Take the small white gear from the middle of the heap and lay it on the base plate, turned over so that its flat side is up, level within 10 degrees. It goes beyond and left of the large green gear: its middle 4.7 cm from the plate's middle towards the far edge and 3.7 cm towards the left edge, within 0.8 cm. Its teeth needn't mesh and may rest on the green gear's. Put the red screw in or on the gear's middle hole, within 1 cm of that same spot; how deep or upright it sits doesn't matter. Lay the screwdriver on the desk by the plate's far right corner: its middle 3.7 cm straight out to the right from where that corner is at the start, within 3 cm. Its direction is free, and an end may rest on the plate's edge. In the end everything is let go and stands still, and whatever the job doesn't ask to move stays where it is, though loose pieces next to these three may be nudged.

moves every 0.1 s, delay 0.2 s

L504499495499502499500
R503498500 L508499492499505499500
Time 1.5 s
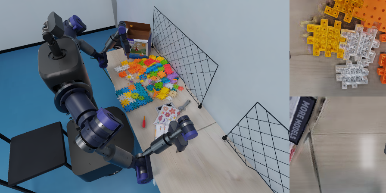C552 R545754352498600500536500407090e494737324 L455749574503600500539499408090e400737557

R503498500 L517498481497511498500
R501498500 L525497471496516498500
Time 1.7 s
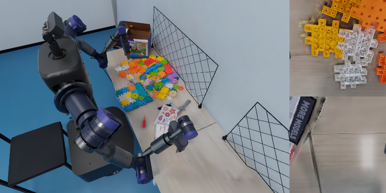C552 R545754352498600500536500407090e494737324 L456749572503600499536498407090e401737556

R501498500 L533495463495520496500
R502499500 L538493458494523495500
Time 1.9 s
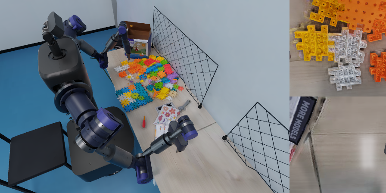C552 R545754352498600500536500407090e494737324 L461748566505600496525495403090e404736555

L539493455494524494500
L539493455494524492500
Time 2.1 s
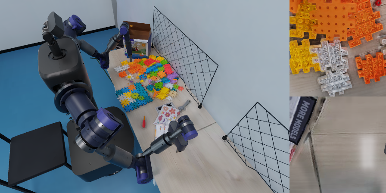C552 R545754352498600500536500407090e494737324 L469747557508599490508490401090e408735552

L540494455495524489500e512495495
L540494456496523487500e508496496
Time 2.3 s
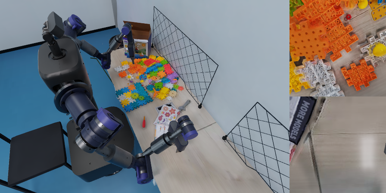C552 R545754352498600500536500407090e494737324 L478745547512598484489486402090e412733550

L538494457496523485500
L538494456496524482500
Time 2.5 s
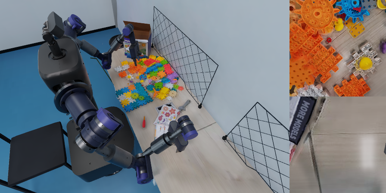C552 R545754352498600500536500407090e494737324 L486744538518596479470485406090e414732549

L537494458496523482500
L536494460496521482500
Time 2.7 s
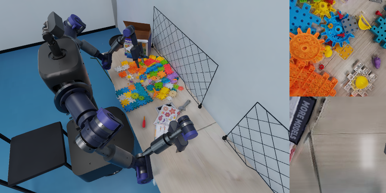C552 R545754352498600500536500407090e494737324 L495741528527592472452488413090e415732548

L528496468497517485500
L522498474497513488500
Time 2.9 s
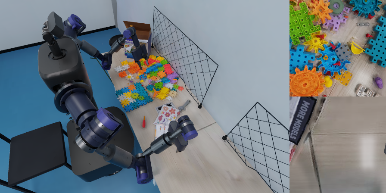C552 R545754352498600500536500407090e494737324 L503739520535587464437494423090e415733546

L515500484498509493500
L508501491499505496500
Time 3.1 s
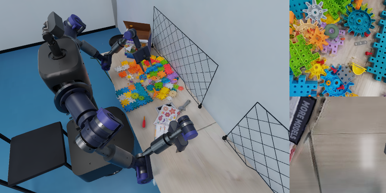C552 R545754352498600500536500407090e494737324 L508739513539582458428499431090e414733545

L504501497500502498500
L501502500
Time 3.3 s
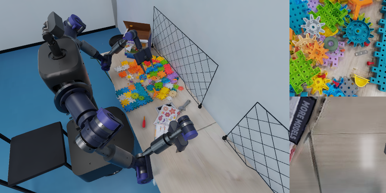C552 R545754352498600500536500407090e494737324 L510739512540581457426500433090e414733545

L500502501
L500502501
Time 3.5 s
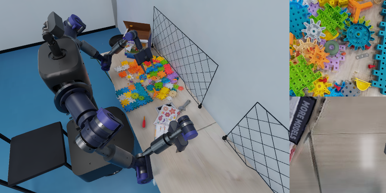C552 R545754352498600500536500407090e494737324 L510739511540581456426501433090e414733545

L500502501
hold
L505505501
L509509501499501499500
L519519502498503498487
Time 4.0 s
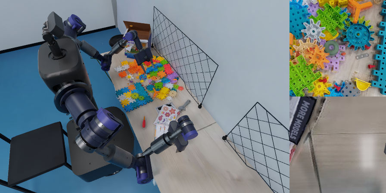C552 R545754352498600500536500407090e494737324 L510740511540581456426500433090e414733545

L528528503498503497487
L533534503498502497483
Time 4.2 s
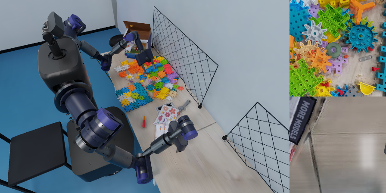C552 R545754352498600500536500407090e494737324 L514743511540579454424501435082e414733545

L534536501498503496487
L526532497499502497493
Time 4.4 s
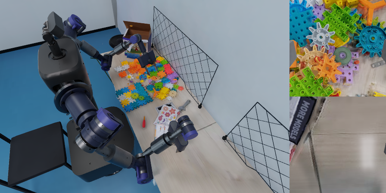C552 R545754352498600500536500407090e494737324 L521751512541578453423502437071e414733545

L516528493
L509519492
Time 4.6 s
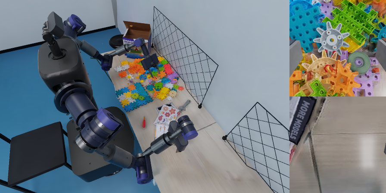C552 R545754352498600500536500407090e494737324 L527759512542577451422503438066e415733545

L505512494
L502505498
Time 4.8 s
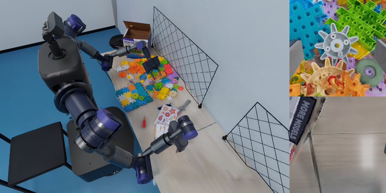C552 R545754352498600500536500407090e494737324 L529762510542576451422503438065e415733544

hold
hold
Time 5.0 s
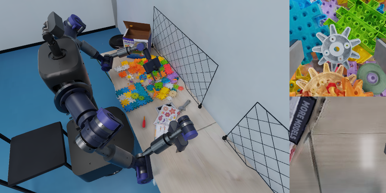C552 R545754352498600500536500407090e494737324 L529763509542576451422503438065e415733543

hold
L503505498
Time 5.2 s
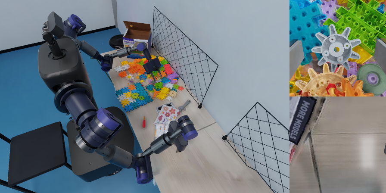C552 R545754352498600500536500407090e494737324 L529763509542576451422503438065e415733543

L506510498499501501500
L505510497
L504507497
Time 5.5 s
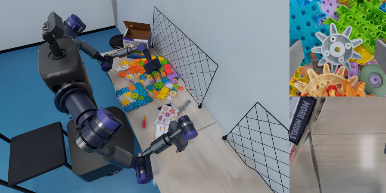C552 R545754352498600500536500407090e494737324 L530766509541577451421503438065e416733543

L502504498500500500478
L500501499500500500478
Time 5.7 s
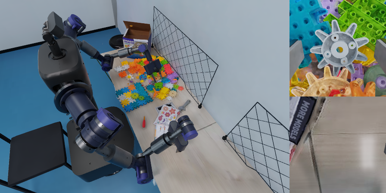C552 R545754352498600500536500407090e494737324 L531767508541576450421502439065e416733543

L500500500500500500490
L500500500500500500491
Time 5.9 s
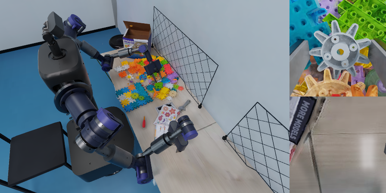C552 R545754352498600500536500407090e494737324 L531768508541576450421502438053e416733542

L500500500500500500491
hold
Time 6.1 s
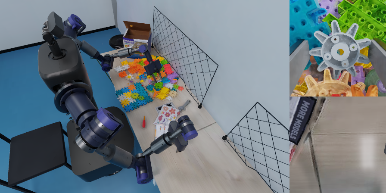C552 R545754352498600500536500407090e494737324 L531768508541576450421502438053e416733542

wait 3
R499498506502500500500 L501495499
R499497513503500500500 L502490497
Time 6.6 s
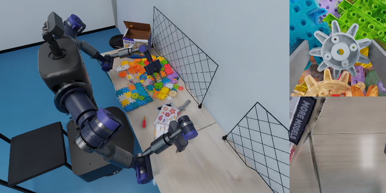C552 R545754352498600500536500407090e494737324 L531768508541576450421502438053e416733542

R498495529507500500500 L503479497
R497493543511500500500 L503471497
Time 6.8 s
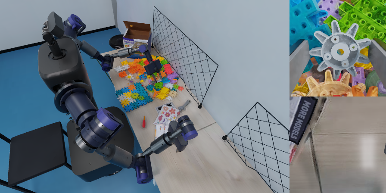C552 R545754354498600501536502407090e494737326 L532766508541576450421502438053e417732542

R496490554514500500500 L501467490492502495490
R496489560515500500500e495499534 L498466483485503490490
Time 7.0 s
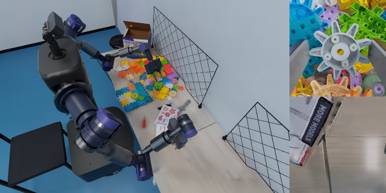C552 R544753363498600509536509407090e493737331 L533760507541576450421502438053e419731542

R495488563516500501500e493498534 L495470478478504486490
R495488563516500502500 L493473474473505484490
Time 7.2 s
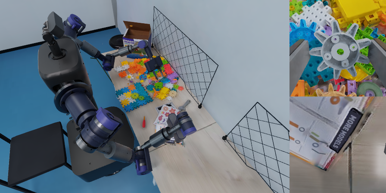C552 R544750375498598520535519408090e492737338 L533752503545567441420502440053e417732541

R495488564518501504500 L493474473471504484490
R495488564520501505500 L493473472471505484490
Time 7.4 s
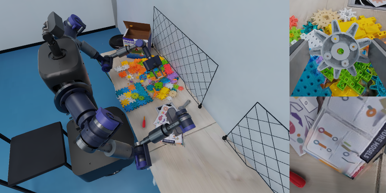C552 R542748388497595531535530411090e490737346 L531745498549549428417501444053e412736539

R494488563521501508500 L493475474473505485490
R494488563522501510500 L494476476474504486490
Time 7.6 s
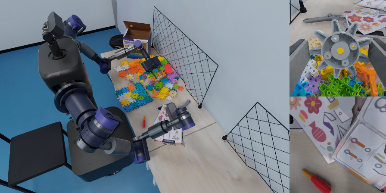C552 R542746402494589544532544416090e487736354 L530740492551526418415500447053e409738534

R494487563525501512492 L495480480479503489490
R494487563526501514492 L496483484484503491490e501500493
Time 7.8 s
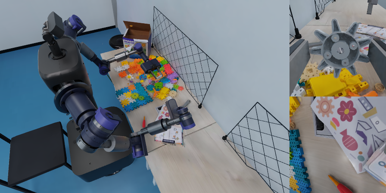C552 R541743415489581558528559424090e483734361 L529735487550504413413501450053e407739530

R494487563527500517491 L497489490489502494490e501499501
R494486562528500518493 L498494495493501497490
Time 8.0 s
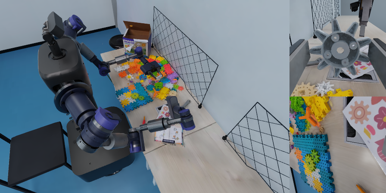C552 R539741428482567572520575437084e480732368 L527731483548490413412500452053e407740527

R494485562529501519492e488493517 L500497498497501498490
R494486562529501519493e490494513
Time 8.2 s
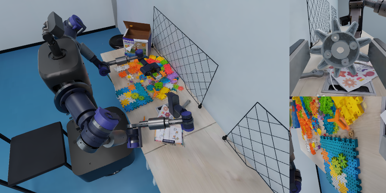C552 R538738441474547584509588453079e477730373 L527730482547484413412500453053e407740527

R492489556524501516493
R489491552519501513495 Le496501508
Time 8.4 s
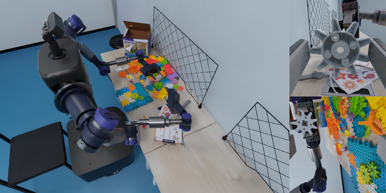C552 R537735455470524592496596474074e475729377 L527730482546484413412500453053e407740527

R487494542511500507500 Le496501510
R485498534504500503500e491500503
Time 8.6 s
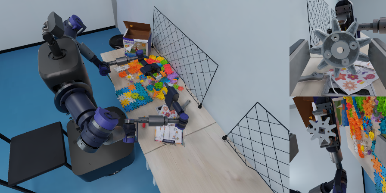C552 R535733466469508595486598488070e473727380 L527729482546483413411501453053e408739528

R489499523e494505497
R492501513
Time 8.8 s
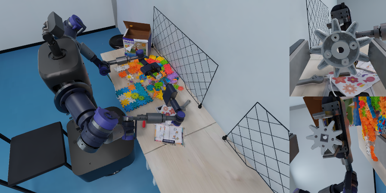C552 R533731473470503595484598492070e471726382 L527729482546483413412501453053e408739529

R496500505
hold
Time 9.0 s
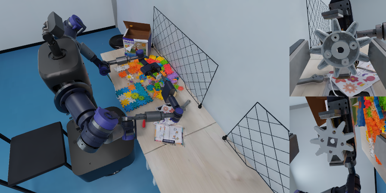C552 R531731477469503595485598492070e471726382 L527729482546483413412501453053e408739529

hold
hold
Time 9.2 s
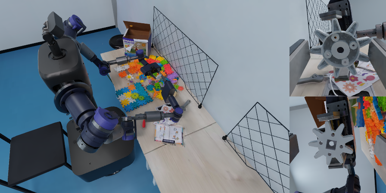C552 R531731477470503595485598492070e471726382 L527729482546483413411501454053e407739529

hold
R498499504498501499500
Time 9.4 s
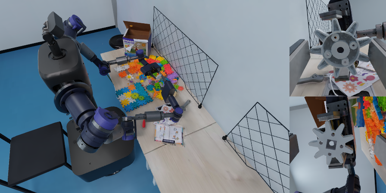C552 R531731477470503595485598492070e470726382 L527729482546483413411501454053e407739530

R496498508497502499500
R493497511497502498500
R492497513497502498500e492507494
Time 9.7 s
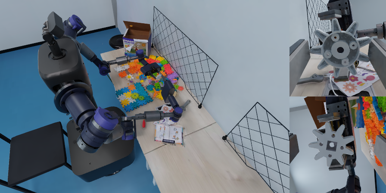C552 R530731478471505596485598490070e469726383 L527729482546483413411501454053e407739530

R493498511e497509489
R495501507
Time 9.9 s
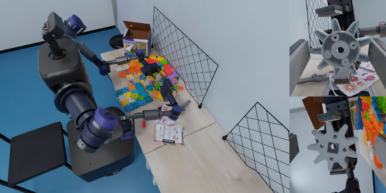C552 R528730482472507596486598488070e467727382 L527729482546483413411501454053e407739530

R498500503500500500473
R500500500500500500473
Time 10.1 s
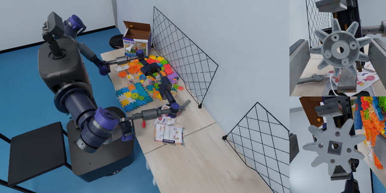C552 R527730483473508596486598488070e466728381 L527729482546483413411501454053e407739530

R500500500500500500490e502502496
R500500500500500500491
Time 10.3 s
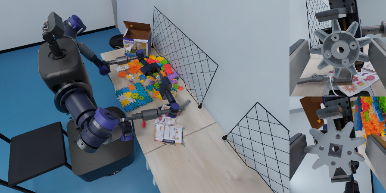C552 R527730483473508596486598488053e466728381 L527729482546483413411501454053e407739530

R500500500500500500491
R500500500500500500491
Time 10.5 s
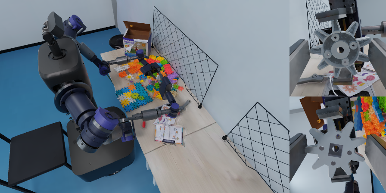C552 R527730483473508596486598488053e466729380 L527729482546483413411501454053e407739530

hold
hold
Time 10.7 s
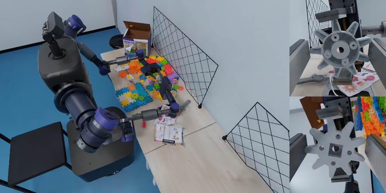C552 R527730483473508596486598488053e466729380 L527729482546483413411501454053e407739530

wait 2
L500500500500500500518
L500500500500500500518
L500500500500500500508
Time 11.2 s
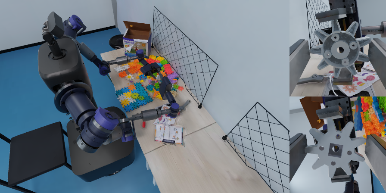C552 R527730483473508596486598488053e466729380 L527729482546483413411501454062e407739530

hold
hold
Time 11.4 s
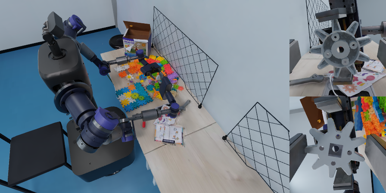C552 R527730483473508596486598488053e466729380 L527729482546483413411501454071e407739530

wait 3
L497500506
L494500511
R502500495499499499490 L487501522502501500500
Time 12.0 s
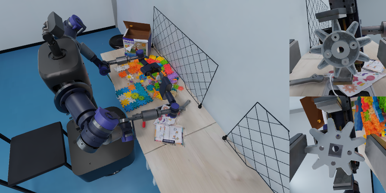C552 R527730483473508596486598488053e466729380 L527730482546483413412501453071e407740530

R503501490e510509483 L481501531504503499500
R491508494494493490490e515510480 L480505528513508496495
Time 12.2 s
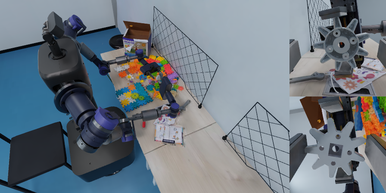C552 R528730482473509596487598487053e467730379 L525730486545484412411501454071e406740533

R478516499488488481490 L480508521521513493495
R470519501485485477490 L480508519526516491492
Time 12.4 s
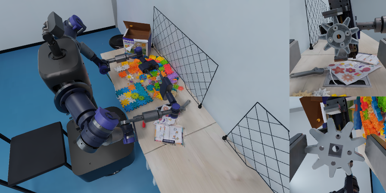C552 R526733480470514594492598483053e470731376 L520732493541490409409505459068e406739539

R466520502484483475490 L479509520528518490494
R466520503483482473490e519498497 L479509521528518490493
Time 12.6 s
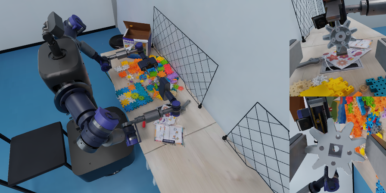C552 R519736481463529588510596473053e473731374 L515733496529505405406518472063e410736547

R467520503483482473490e518496499 L480509521528518491494
R468520502483483473490 L479509520528518491492
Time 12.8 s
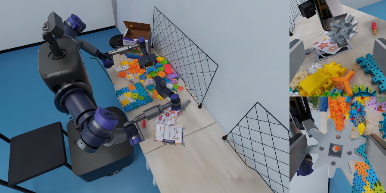C552 R512740482459547578533588465053e476731374 L510736500517523404405529490059e414731555

R467520502483483473490 L479509520528518490494
R467520503484482473490 L479509520528518490493
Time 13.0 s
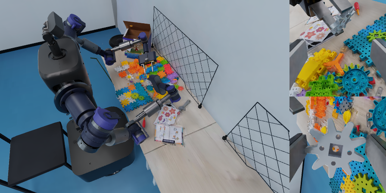C552 R505745482461564566554574460053e479730375 L506738504507542409407536510054e418726560

R466519503484482474490 L480509521528518491494
R466518503483482474490e507485519 L480509521528518491492
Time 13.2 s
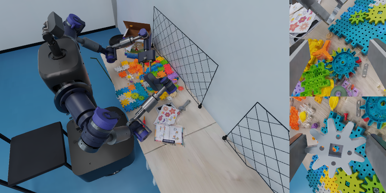C552 R498750482467579552572556460053e480728378 L501740508499560420413539530050e421722564

R467517503483482474490e506483522 L480508521528518491494
R472517503486484476490 L479509521528518490493
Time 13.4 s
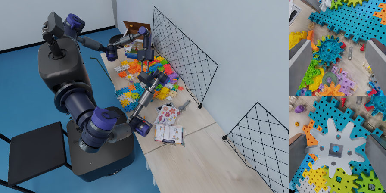C552 R491753482477590538586537465053e481725382 L497742513493575434421536549045e423718566

R475516503488486479490 L480509521528518490494
R482520502491491486490 L480509520526517491493
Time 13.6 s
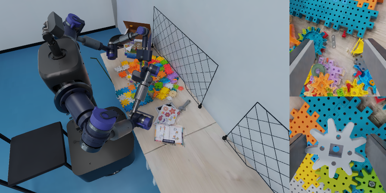C552 R485757483491596526595517473053e481722387 L492744517492588452431530566041e424716568

R489523502495495492490 L481508519525516492494
R496520501498498497490e504501498 L485506516521513493495e498500501
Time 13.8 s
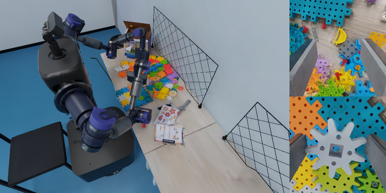C552 R480761483500598519598504480053e479720390 L488746521494596471442520579036e425715570

R499514500e509500496 L489504512516510495500e498501500
R500507500 L492503507510506497500
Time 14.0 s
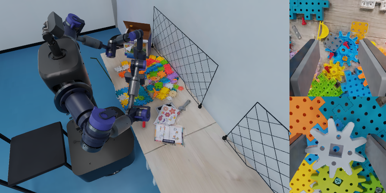C552 R479765484502599517598501482053e479720390 L485747525497599488452509587033e424714571

L495502504507504498500
L497502503503502499500
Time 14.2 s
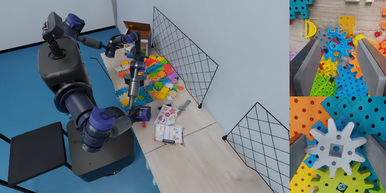C552 R479767483502599516598501482053e479720389 L483747526499600496456503590033e424714571

hold
hold
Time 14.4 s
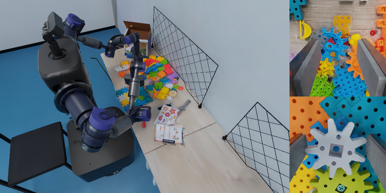C552 R479768483502599516598500482053e480720389 L483748527500600499458501591033e424714571

hold
hold
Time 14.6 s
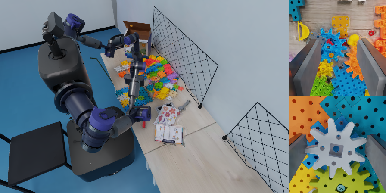C552 R479768483503599516598500482053e480720389 L483748527500600499458501591032e424714571

R503502502
R505505504500500499490
R503507503
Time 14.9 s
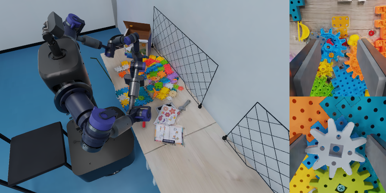C552 R480768484502599516598501482053e480720389 L483748527500600499458501591032e424714571

R501507501
R500507500
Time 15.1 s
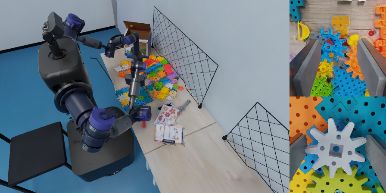C552 R481769484503599517598500481053e480720389 L483748527500600499458501591032e424714571

R500506500e507500497
R500503499e508499498
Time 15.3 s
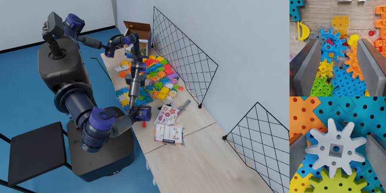C552 R481770485503598517598500481053e480720389 L483748527500600499458501591032e424714571

hold
hold
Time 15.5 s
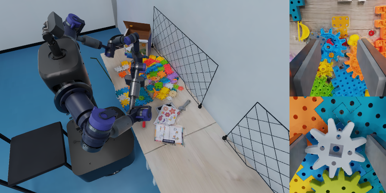C552 R480772484503599516598500482053e481720389 L483748527500600499458501591032e424714571

hold
hold
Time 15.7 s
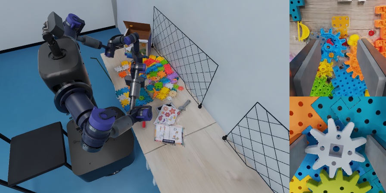C552 R480772484503599516598500482053e481720389 L483748527500600499458501591032e424714571

R500500500500500500516
R500500500500500500516
R500500500500500500507
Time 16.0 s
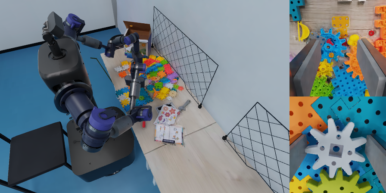C552 R480772484503599516598500482061e481720389 L483748527500600499458501591032e424714571

hold
hold
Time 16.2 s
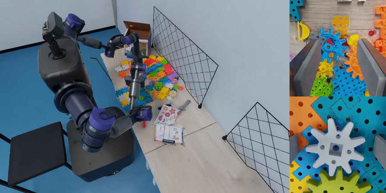C552 R480772484503599516598500482069e481720389 L483748527500600499458501591032e424714571

hold
hold
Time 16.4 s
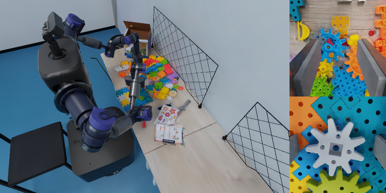C552 R481772484503599516598499482069e481720389 L483748527500600499458501591032e424714571

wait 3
R500494500
R500488500
R500475499
R500464498
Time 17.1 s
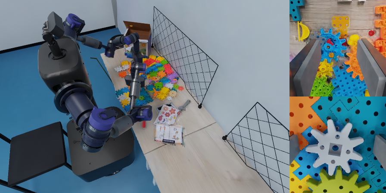C552 R481770484504599516598499482069e482719389 L483748527500600499458501591032e424714571

R504468482499499500500
R508478467498498500500
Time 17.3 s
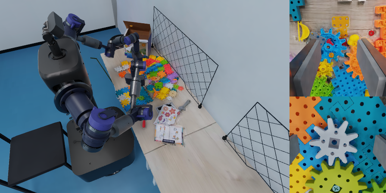C552 R481763483504599516598499482069e483718390 L483748527500600499458501591032e424714571

R511489453497498500493
R512496444497498500493
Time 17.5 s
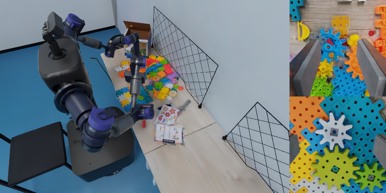C552 R483756478504599516599499483069e486718388 L483748527500600499458501591032e424714571

R513499441496497501493 L503502495
R513499442496497501494 L506504491500500502500
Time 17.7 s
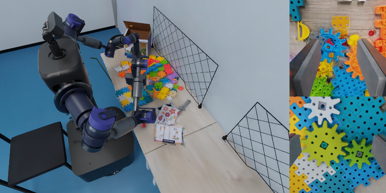C552 R485755466504599514599499485064e490721382 L483748527500600499458501591032e424714571

R513499442497498500493 L513509480498500504500
R513499442497498500494 L518513470497500505500
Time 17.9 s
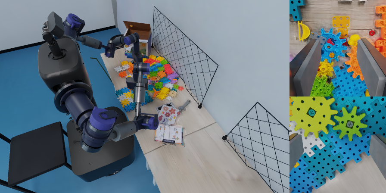C552 R488754454502599511599499487060e493725375 L483749526498600499458500591032e425714569

R513499441496498501493 L523517461497501507500
R513498441496498501495 L526518456496501508500
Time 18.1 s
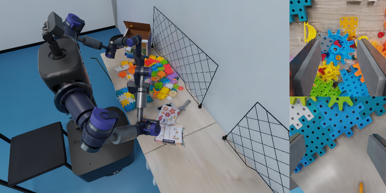C552 R490754442502600509599499489056e496727367 L487752520495600497457500590032e429714565

R513498441496497500493 L522520463497500506494
R512499442496497500494 L516522472498500505494
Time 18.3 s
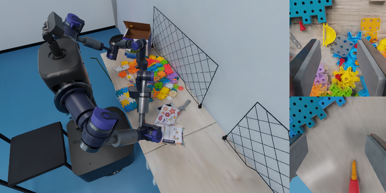C552 R493753430501600506600499491052e498730359 L492756512489599495458500591032e434712558

R511500447497498501494 L508524485499500503490
R510501452497498501500 L502525494499500501492
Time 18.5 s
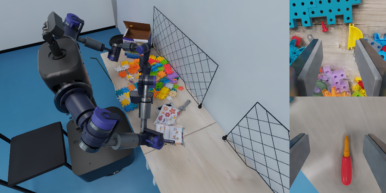C552 R495753418501600503600499493048e501731351 L496761506485599493458500591028e437711552

R507510468 L499520500500500500494
R505519483 L499513500
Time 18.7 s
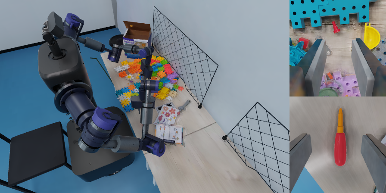C552 R497753408500600501600500495045e502732344 L497765503484598492458501591021e438712551

R502518492 L500506500
R500513497 L500502500
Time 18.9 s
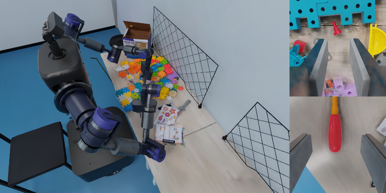C552 R499756404500600501600500495045e502733338 L497768504484598492458500591018e437713551

R500506500
hold
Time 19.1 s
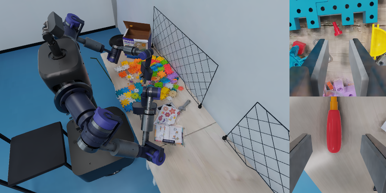C552 R498759403500600501600500495045e501734336 L497768504485599492458501591018e437713550

hold
hold
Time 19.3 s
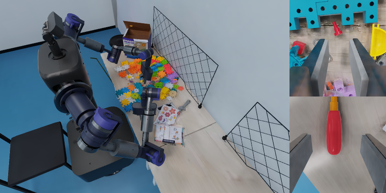C552 R498759403500600501600500495045e501734335 L497768503485599492458501591018e437713550

L499506500500498500500
L499511499500496500500
L498512499
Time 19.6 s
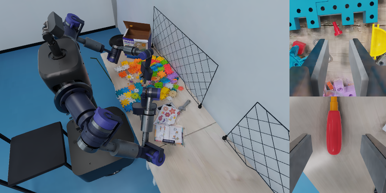C552 R498759403500600501600500495045e501734335 L497769503485599492458501591018e436713550

L498511499
L498509499
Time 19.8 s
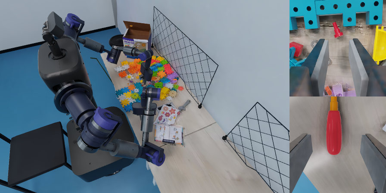C552 R498759403500600501600500495045e501734335 L497772503485599492456501590018e435714550

L498507499
L499504500
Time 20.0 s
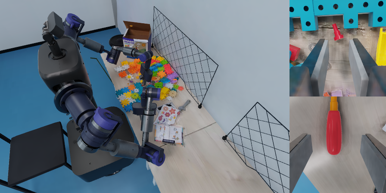C552 R498759403500600501600500495045e501734335 L496774503485599492455501589018e435715550

hold
hold
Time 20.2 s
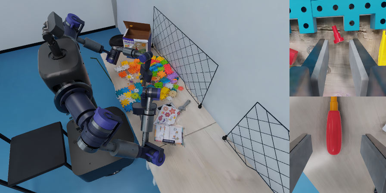C552 R498759403500600501600500495045e501734335 L496775503485599492455501589018e434715550

hold
L500500500500499500482
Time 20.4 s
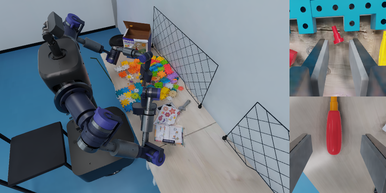C552 R498759403500600501600500495045e501734335 L496775503485599492455501589018e434716550

L500500500500499500482
L500500500500500500491
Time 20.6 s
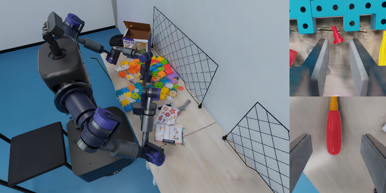C552 R498759403500600501600500495045e501734335 L496775503485599492455501589010e434716550

L500500500500500500491
L500500500500500500491
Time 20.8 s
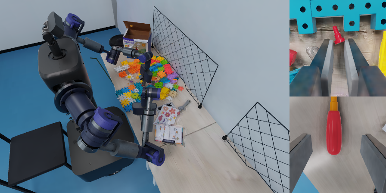C552 R498759403500600501600500495045e501734335 L496775503485599492455501589010e434716550

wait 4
L501494500
L501488500
L501476500
L502466501
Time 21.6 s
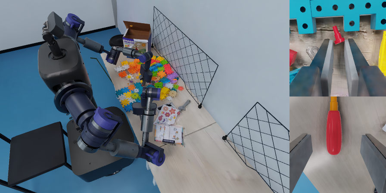C552 R498759403500600501600500495045e501734335 L496774503485599492455500589010e435715550

L492469487
L481475473
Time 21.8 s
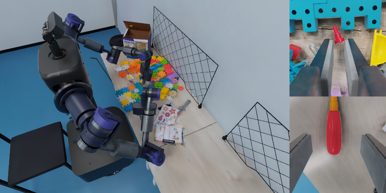C552 R498759403500600501600500495045e501734335 L496767504485599492455500589010e436714550

L473485464
L470493462
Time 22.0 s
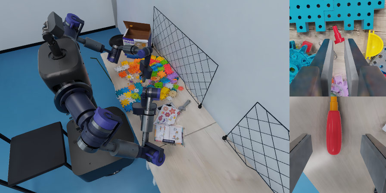C552 R498759403500600501600500495045e501734335 L493761499486599492454500589010e437713548

L477505471
L485514480
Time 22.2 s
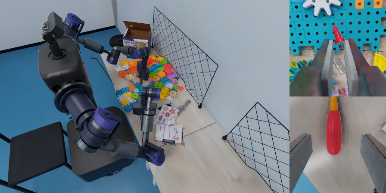C552 R498759403500600501600500495045e501734335 L487759490485599492454501589010e436716545

L493514491
L497512498
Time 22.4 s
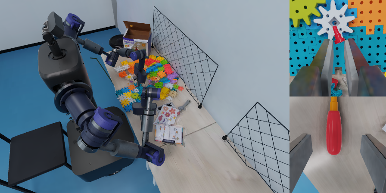C552 R498759403500600501600500495045e501734335 L483762487485599492455500589010e434718543

L500506500
hold
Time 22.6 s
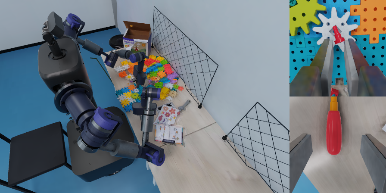C552 R498759403500600501600500495045e501734335 L482764485485599492455501589010e433719542

hold
hold
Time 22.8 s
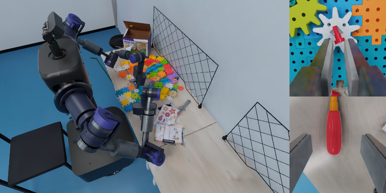C552 R498759403500600501600500495045e501734335 L482764485485598492455500589010e433719542

L500505500
L501509500
L501509500
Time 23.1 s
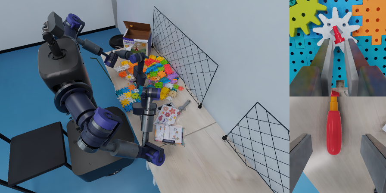C552 R498759403500600501600500495045e501734335 L483765485485599492455501589010e433719542

L501509500
L500507500
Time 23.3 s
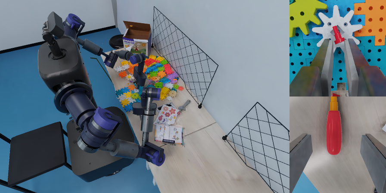C552 R498759403500600501600500495045e501734335 L483767485485599492455501589010e432720542

L499506500
L500503499
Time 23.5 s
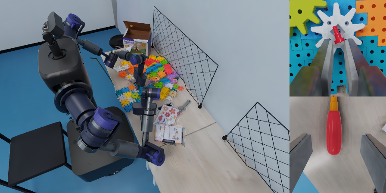C552 R498759403500600501600500495045e501734335 L483768485485599492455501589010e432720542

hold
hold
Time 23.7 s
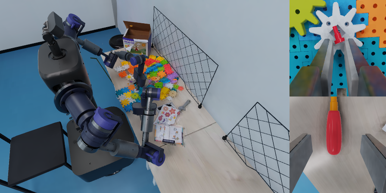C552 R498759403500600501600500495045e501734335 L483769485485598492455500589010e432720542

hold
L500500500500500500514
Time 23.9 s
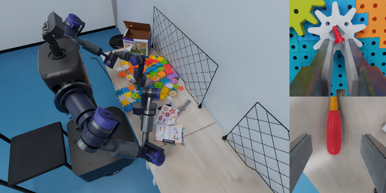C552 R498759403500600501600500495045e501734335 L483769485485598492455500589010e431720542

L500500500500500500514
L500500500500500500507
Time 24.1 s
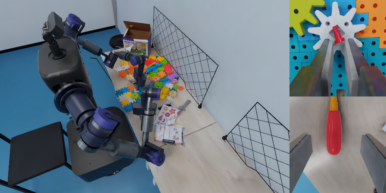C552 R498759403500600501600500495045e501734335 L483769485485598492455500589016e431720542

hold
hold
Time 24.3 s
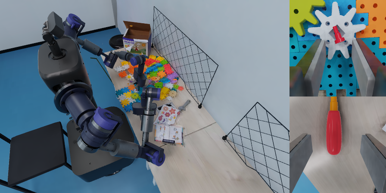C552 R498759403500600501600500495045e501734335 L483769485485598492455500589023e431720542

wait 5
R499505499 L500495500
R498511498 L500489500
R497520496 L499477503500500499506
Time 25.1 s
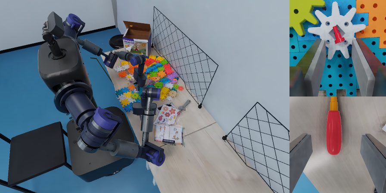C552 R498760403500600501600500495045e501734335 L483769485485598492455500589023e432720542

R497525496 L498466506501500498506
R498523496 L493465518503500494534
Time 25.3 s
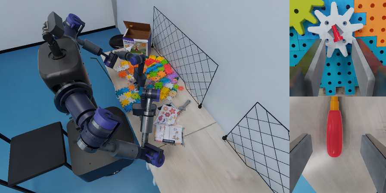C552 R498764403500600501600500495045e499735332 L482765486485599492455500589027e432719543

R499518498 L489467529504500491532
R500513499 L489475528504500492536
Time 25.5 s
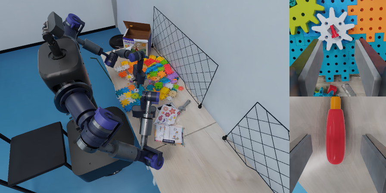C552 R497769402500600501600500495045e498736329 L481757488489599494455501589045e433719545

R500510499 L491480523503500493520
R500506500499501500468 L495487515502499495513
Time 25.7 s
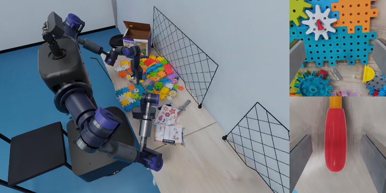C552 R497771402500600501600500495045e497737327 L479751494496600496455502589075e432718549

R500502500499501500468 L497493509502499497506
R499500500500500500485 L498497504
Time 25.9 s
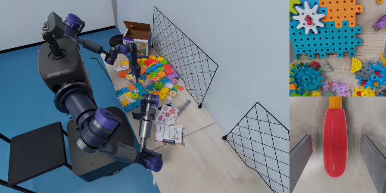C552 R498773402500600500600500495028e497737327 L478748498500600498455502589086e431718551

R499500500500500500490
R500500500500500500490
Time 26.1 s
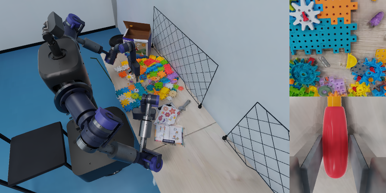C552 R498773402500600500600500494023e497737327 L477747499501600499455501589087e430719552

R500500500500500500490
hold
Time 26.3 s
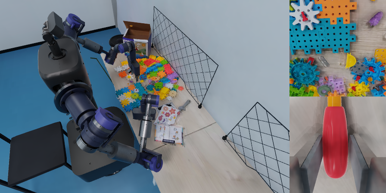C552 R498773402500600500600500494023e497737327 L477747499501600499455501589087e430719552

R500494500
R501489500
R507479509
R513470517
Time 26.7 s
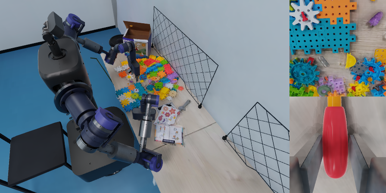C552 R497772401500600499600500495023e497737328 L477747499501600499454501589087e430719552

R518470528501507500490
R520473534501513500490
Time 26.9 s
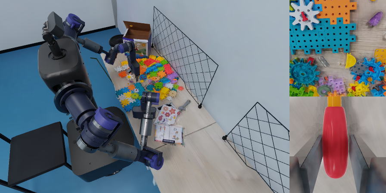C552 R500766404500600499600500495023e500735333 L477747499501600499454501589087e430719552

R519484539500521500490
R518494543500528500490
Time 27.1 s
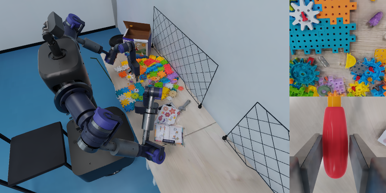C552 R504761411499600500599500485023e502733342 L477747499501600499454501589087e430719552

R517499545501531500490
R517499545500532500490
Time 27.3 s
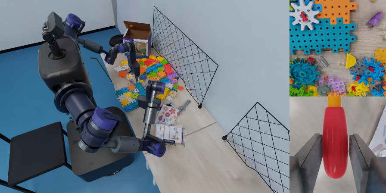C552 R508760419499600499593500464023e501731351 L477747499501600499454501589087e430719552

R516499544500531500490
R516498543501530500490
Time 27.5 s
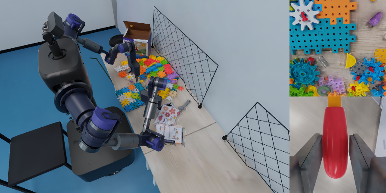C552 R511760428499600499582500442023e499729359 L477747499501600499454501589087e430719552

R514501537501525500490
R511504532500521500490e488490529
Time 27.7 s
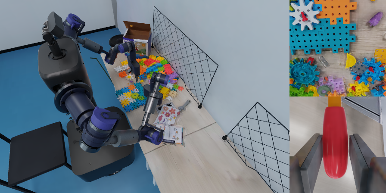C552 R515760437499600499566500425023e498726367 L477747499501600499454501589087e430719552

R506513519500513500490e488497516
R502520510500506500490
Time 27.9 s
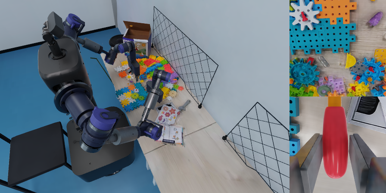C552 R518761444500600499553499415023e496724372 L477747499501600499454501589087e430719552

R501518503
R500513500
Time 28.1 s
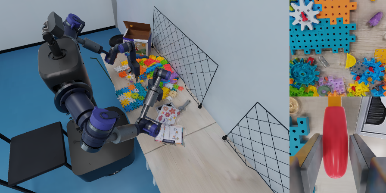C552 R519763447500600500549500413023e494724374 L477747499501600499454501589087e430719552

R500506500
hold
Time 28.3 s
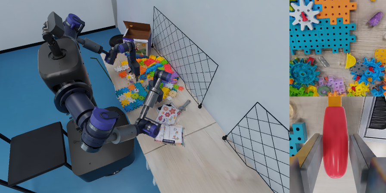C552 R519766447500600500548500412023e493725374 L477747499501600499454501589087e430719552

hold
hold
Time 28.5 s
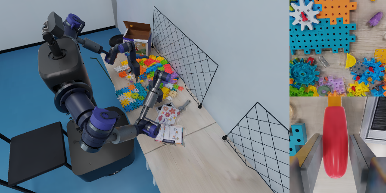C552 R519767447500600500548500412023e493725374 L477747499501600499454501589087e430719552

R498506500
R497513500500499500490
R497514499
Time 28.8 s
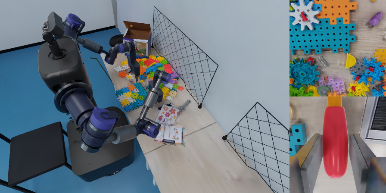C552 R519767447500600500548500412023e493725373 L477747499501600499454501589087e430719552

R498512500
R499510500
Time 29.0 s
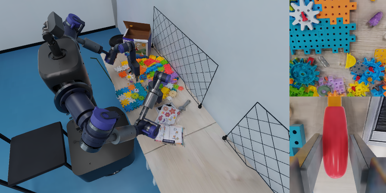C552 R518770447500600500548500412023e492726373 L477747499501600499454501589087e430719552

R499507500
R500504500
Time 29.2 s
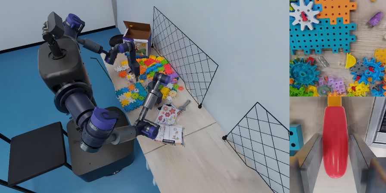C552 R518772447500600500548500412023e491727372 L477747499501600499454501589087e430719552

hold
hold
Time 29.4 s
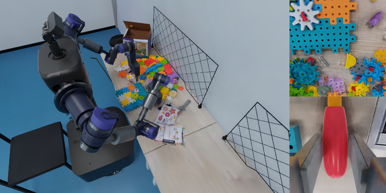C552 R518773447500600500548500412023e491727372 L477747499501600499454501589087e430719552

hold
R500500500500500501514
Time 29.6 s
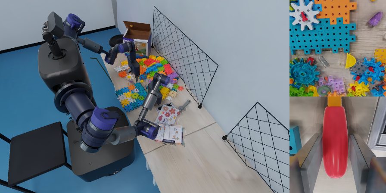C552 R518773447500600500548500412023e491727372 L477747499501600499454501589087e430719552

R500500500500500501513
R500500500500500500505
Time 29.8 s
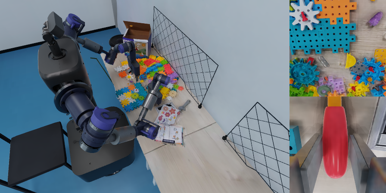C552 R518774447500600500548500412030e491727372 L477747499501600499454501589087e430719552

hold
hold
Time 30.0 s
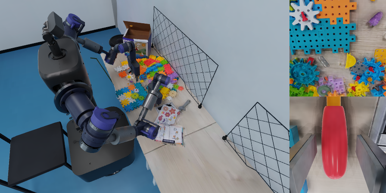C552 R518774447500600500548500412036e491727372 L477747499501600499454501589087e430719552

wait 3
R500495500
R499489500
R500477500
R501467500
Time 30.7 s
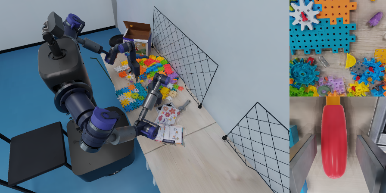C552 R517773447499600499549500413036e491727372 L477747499501600499454501589087e430719552

R501459501
R500456501
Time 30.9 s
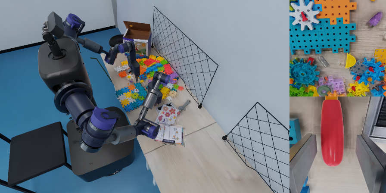C552 R517766446499600499549499413036e493725374 L477747499501600499454501589087e430719552

R500462501
R500469501
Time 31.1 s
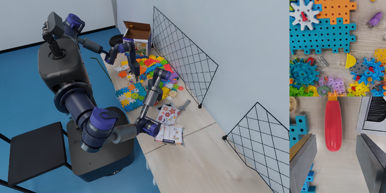C552 R517757446499600499549499413036e495722376 L477747499501600499454501589087e430719552

R500480500
R500488501
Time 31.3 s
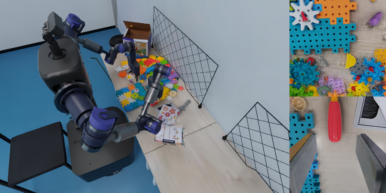C552 R517751446499600499549499413036e496719379 L477747499501600499454501589087e430719552

R500495500
R500498500
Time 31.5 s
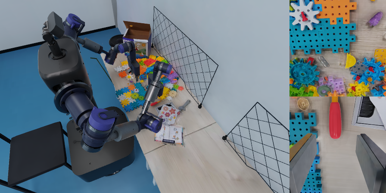C552 R518748447500600499549499413036e497718380 L477747499501600499454501589087e430719552

hold
hold
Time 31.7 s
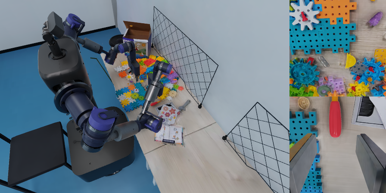C552 R517748447499600499549499413036e497718380 L477747499501600499454501589087e430719552

hold
hold
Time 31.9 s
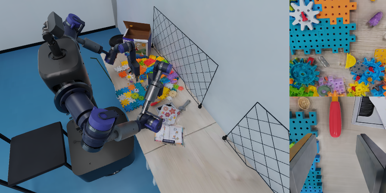C552 R518748447499600499549500413036e497718380 L477747499501600499454501589087e430719552

hold
hold
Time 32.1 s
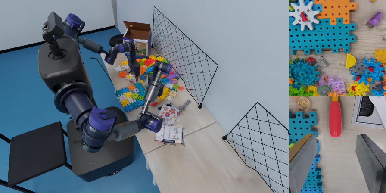C552 R518748447499600499549500413036e497718380 L477747499501600499454501589087e430719552

hold
hold
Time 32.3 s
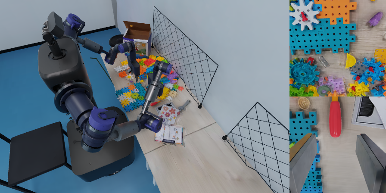C552 R518748447499600499549500413036e497718380 L477747499501600499454501589087e430719552

hold
hold
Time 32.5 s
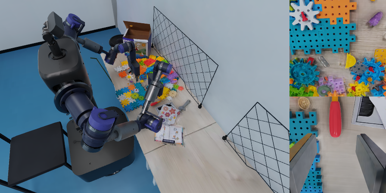C552 R518748447499600499549500413036e497718380 L477747499501600499454501589087e430719552

hold
hold
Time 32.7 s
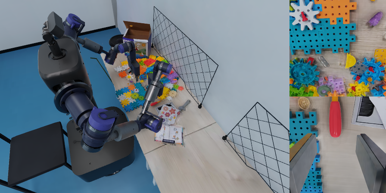C552 R518748447499600499549500413036e497718380 L477747499501600499454501589087e430719552

hold
hold
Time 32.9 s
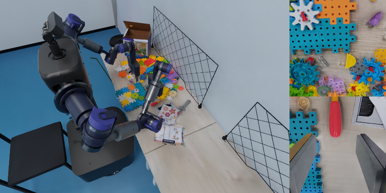C552 R518748447499600499549500413036e497718380 L477747499501600499454501589087e430719552

done
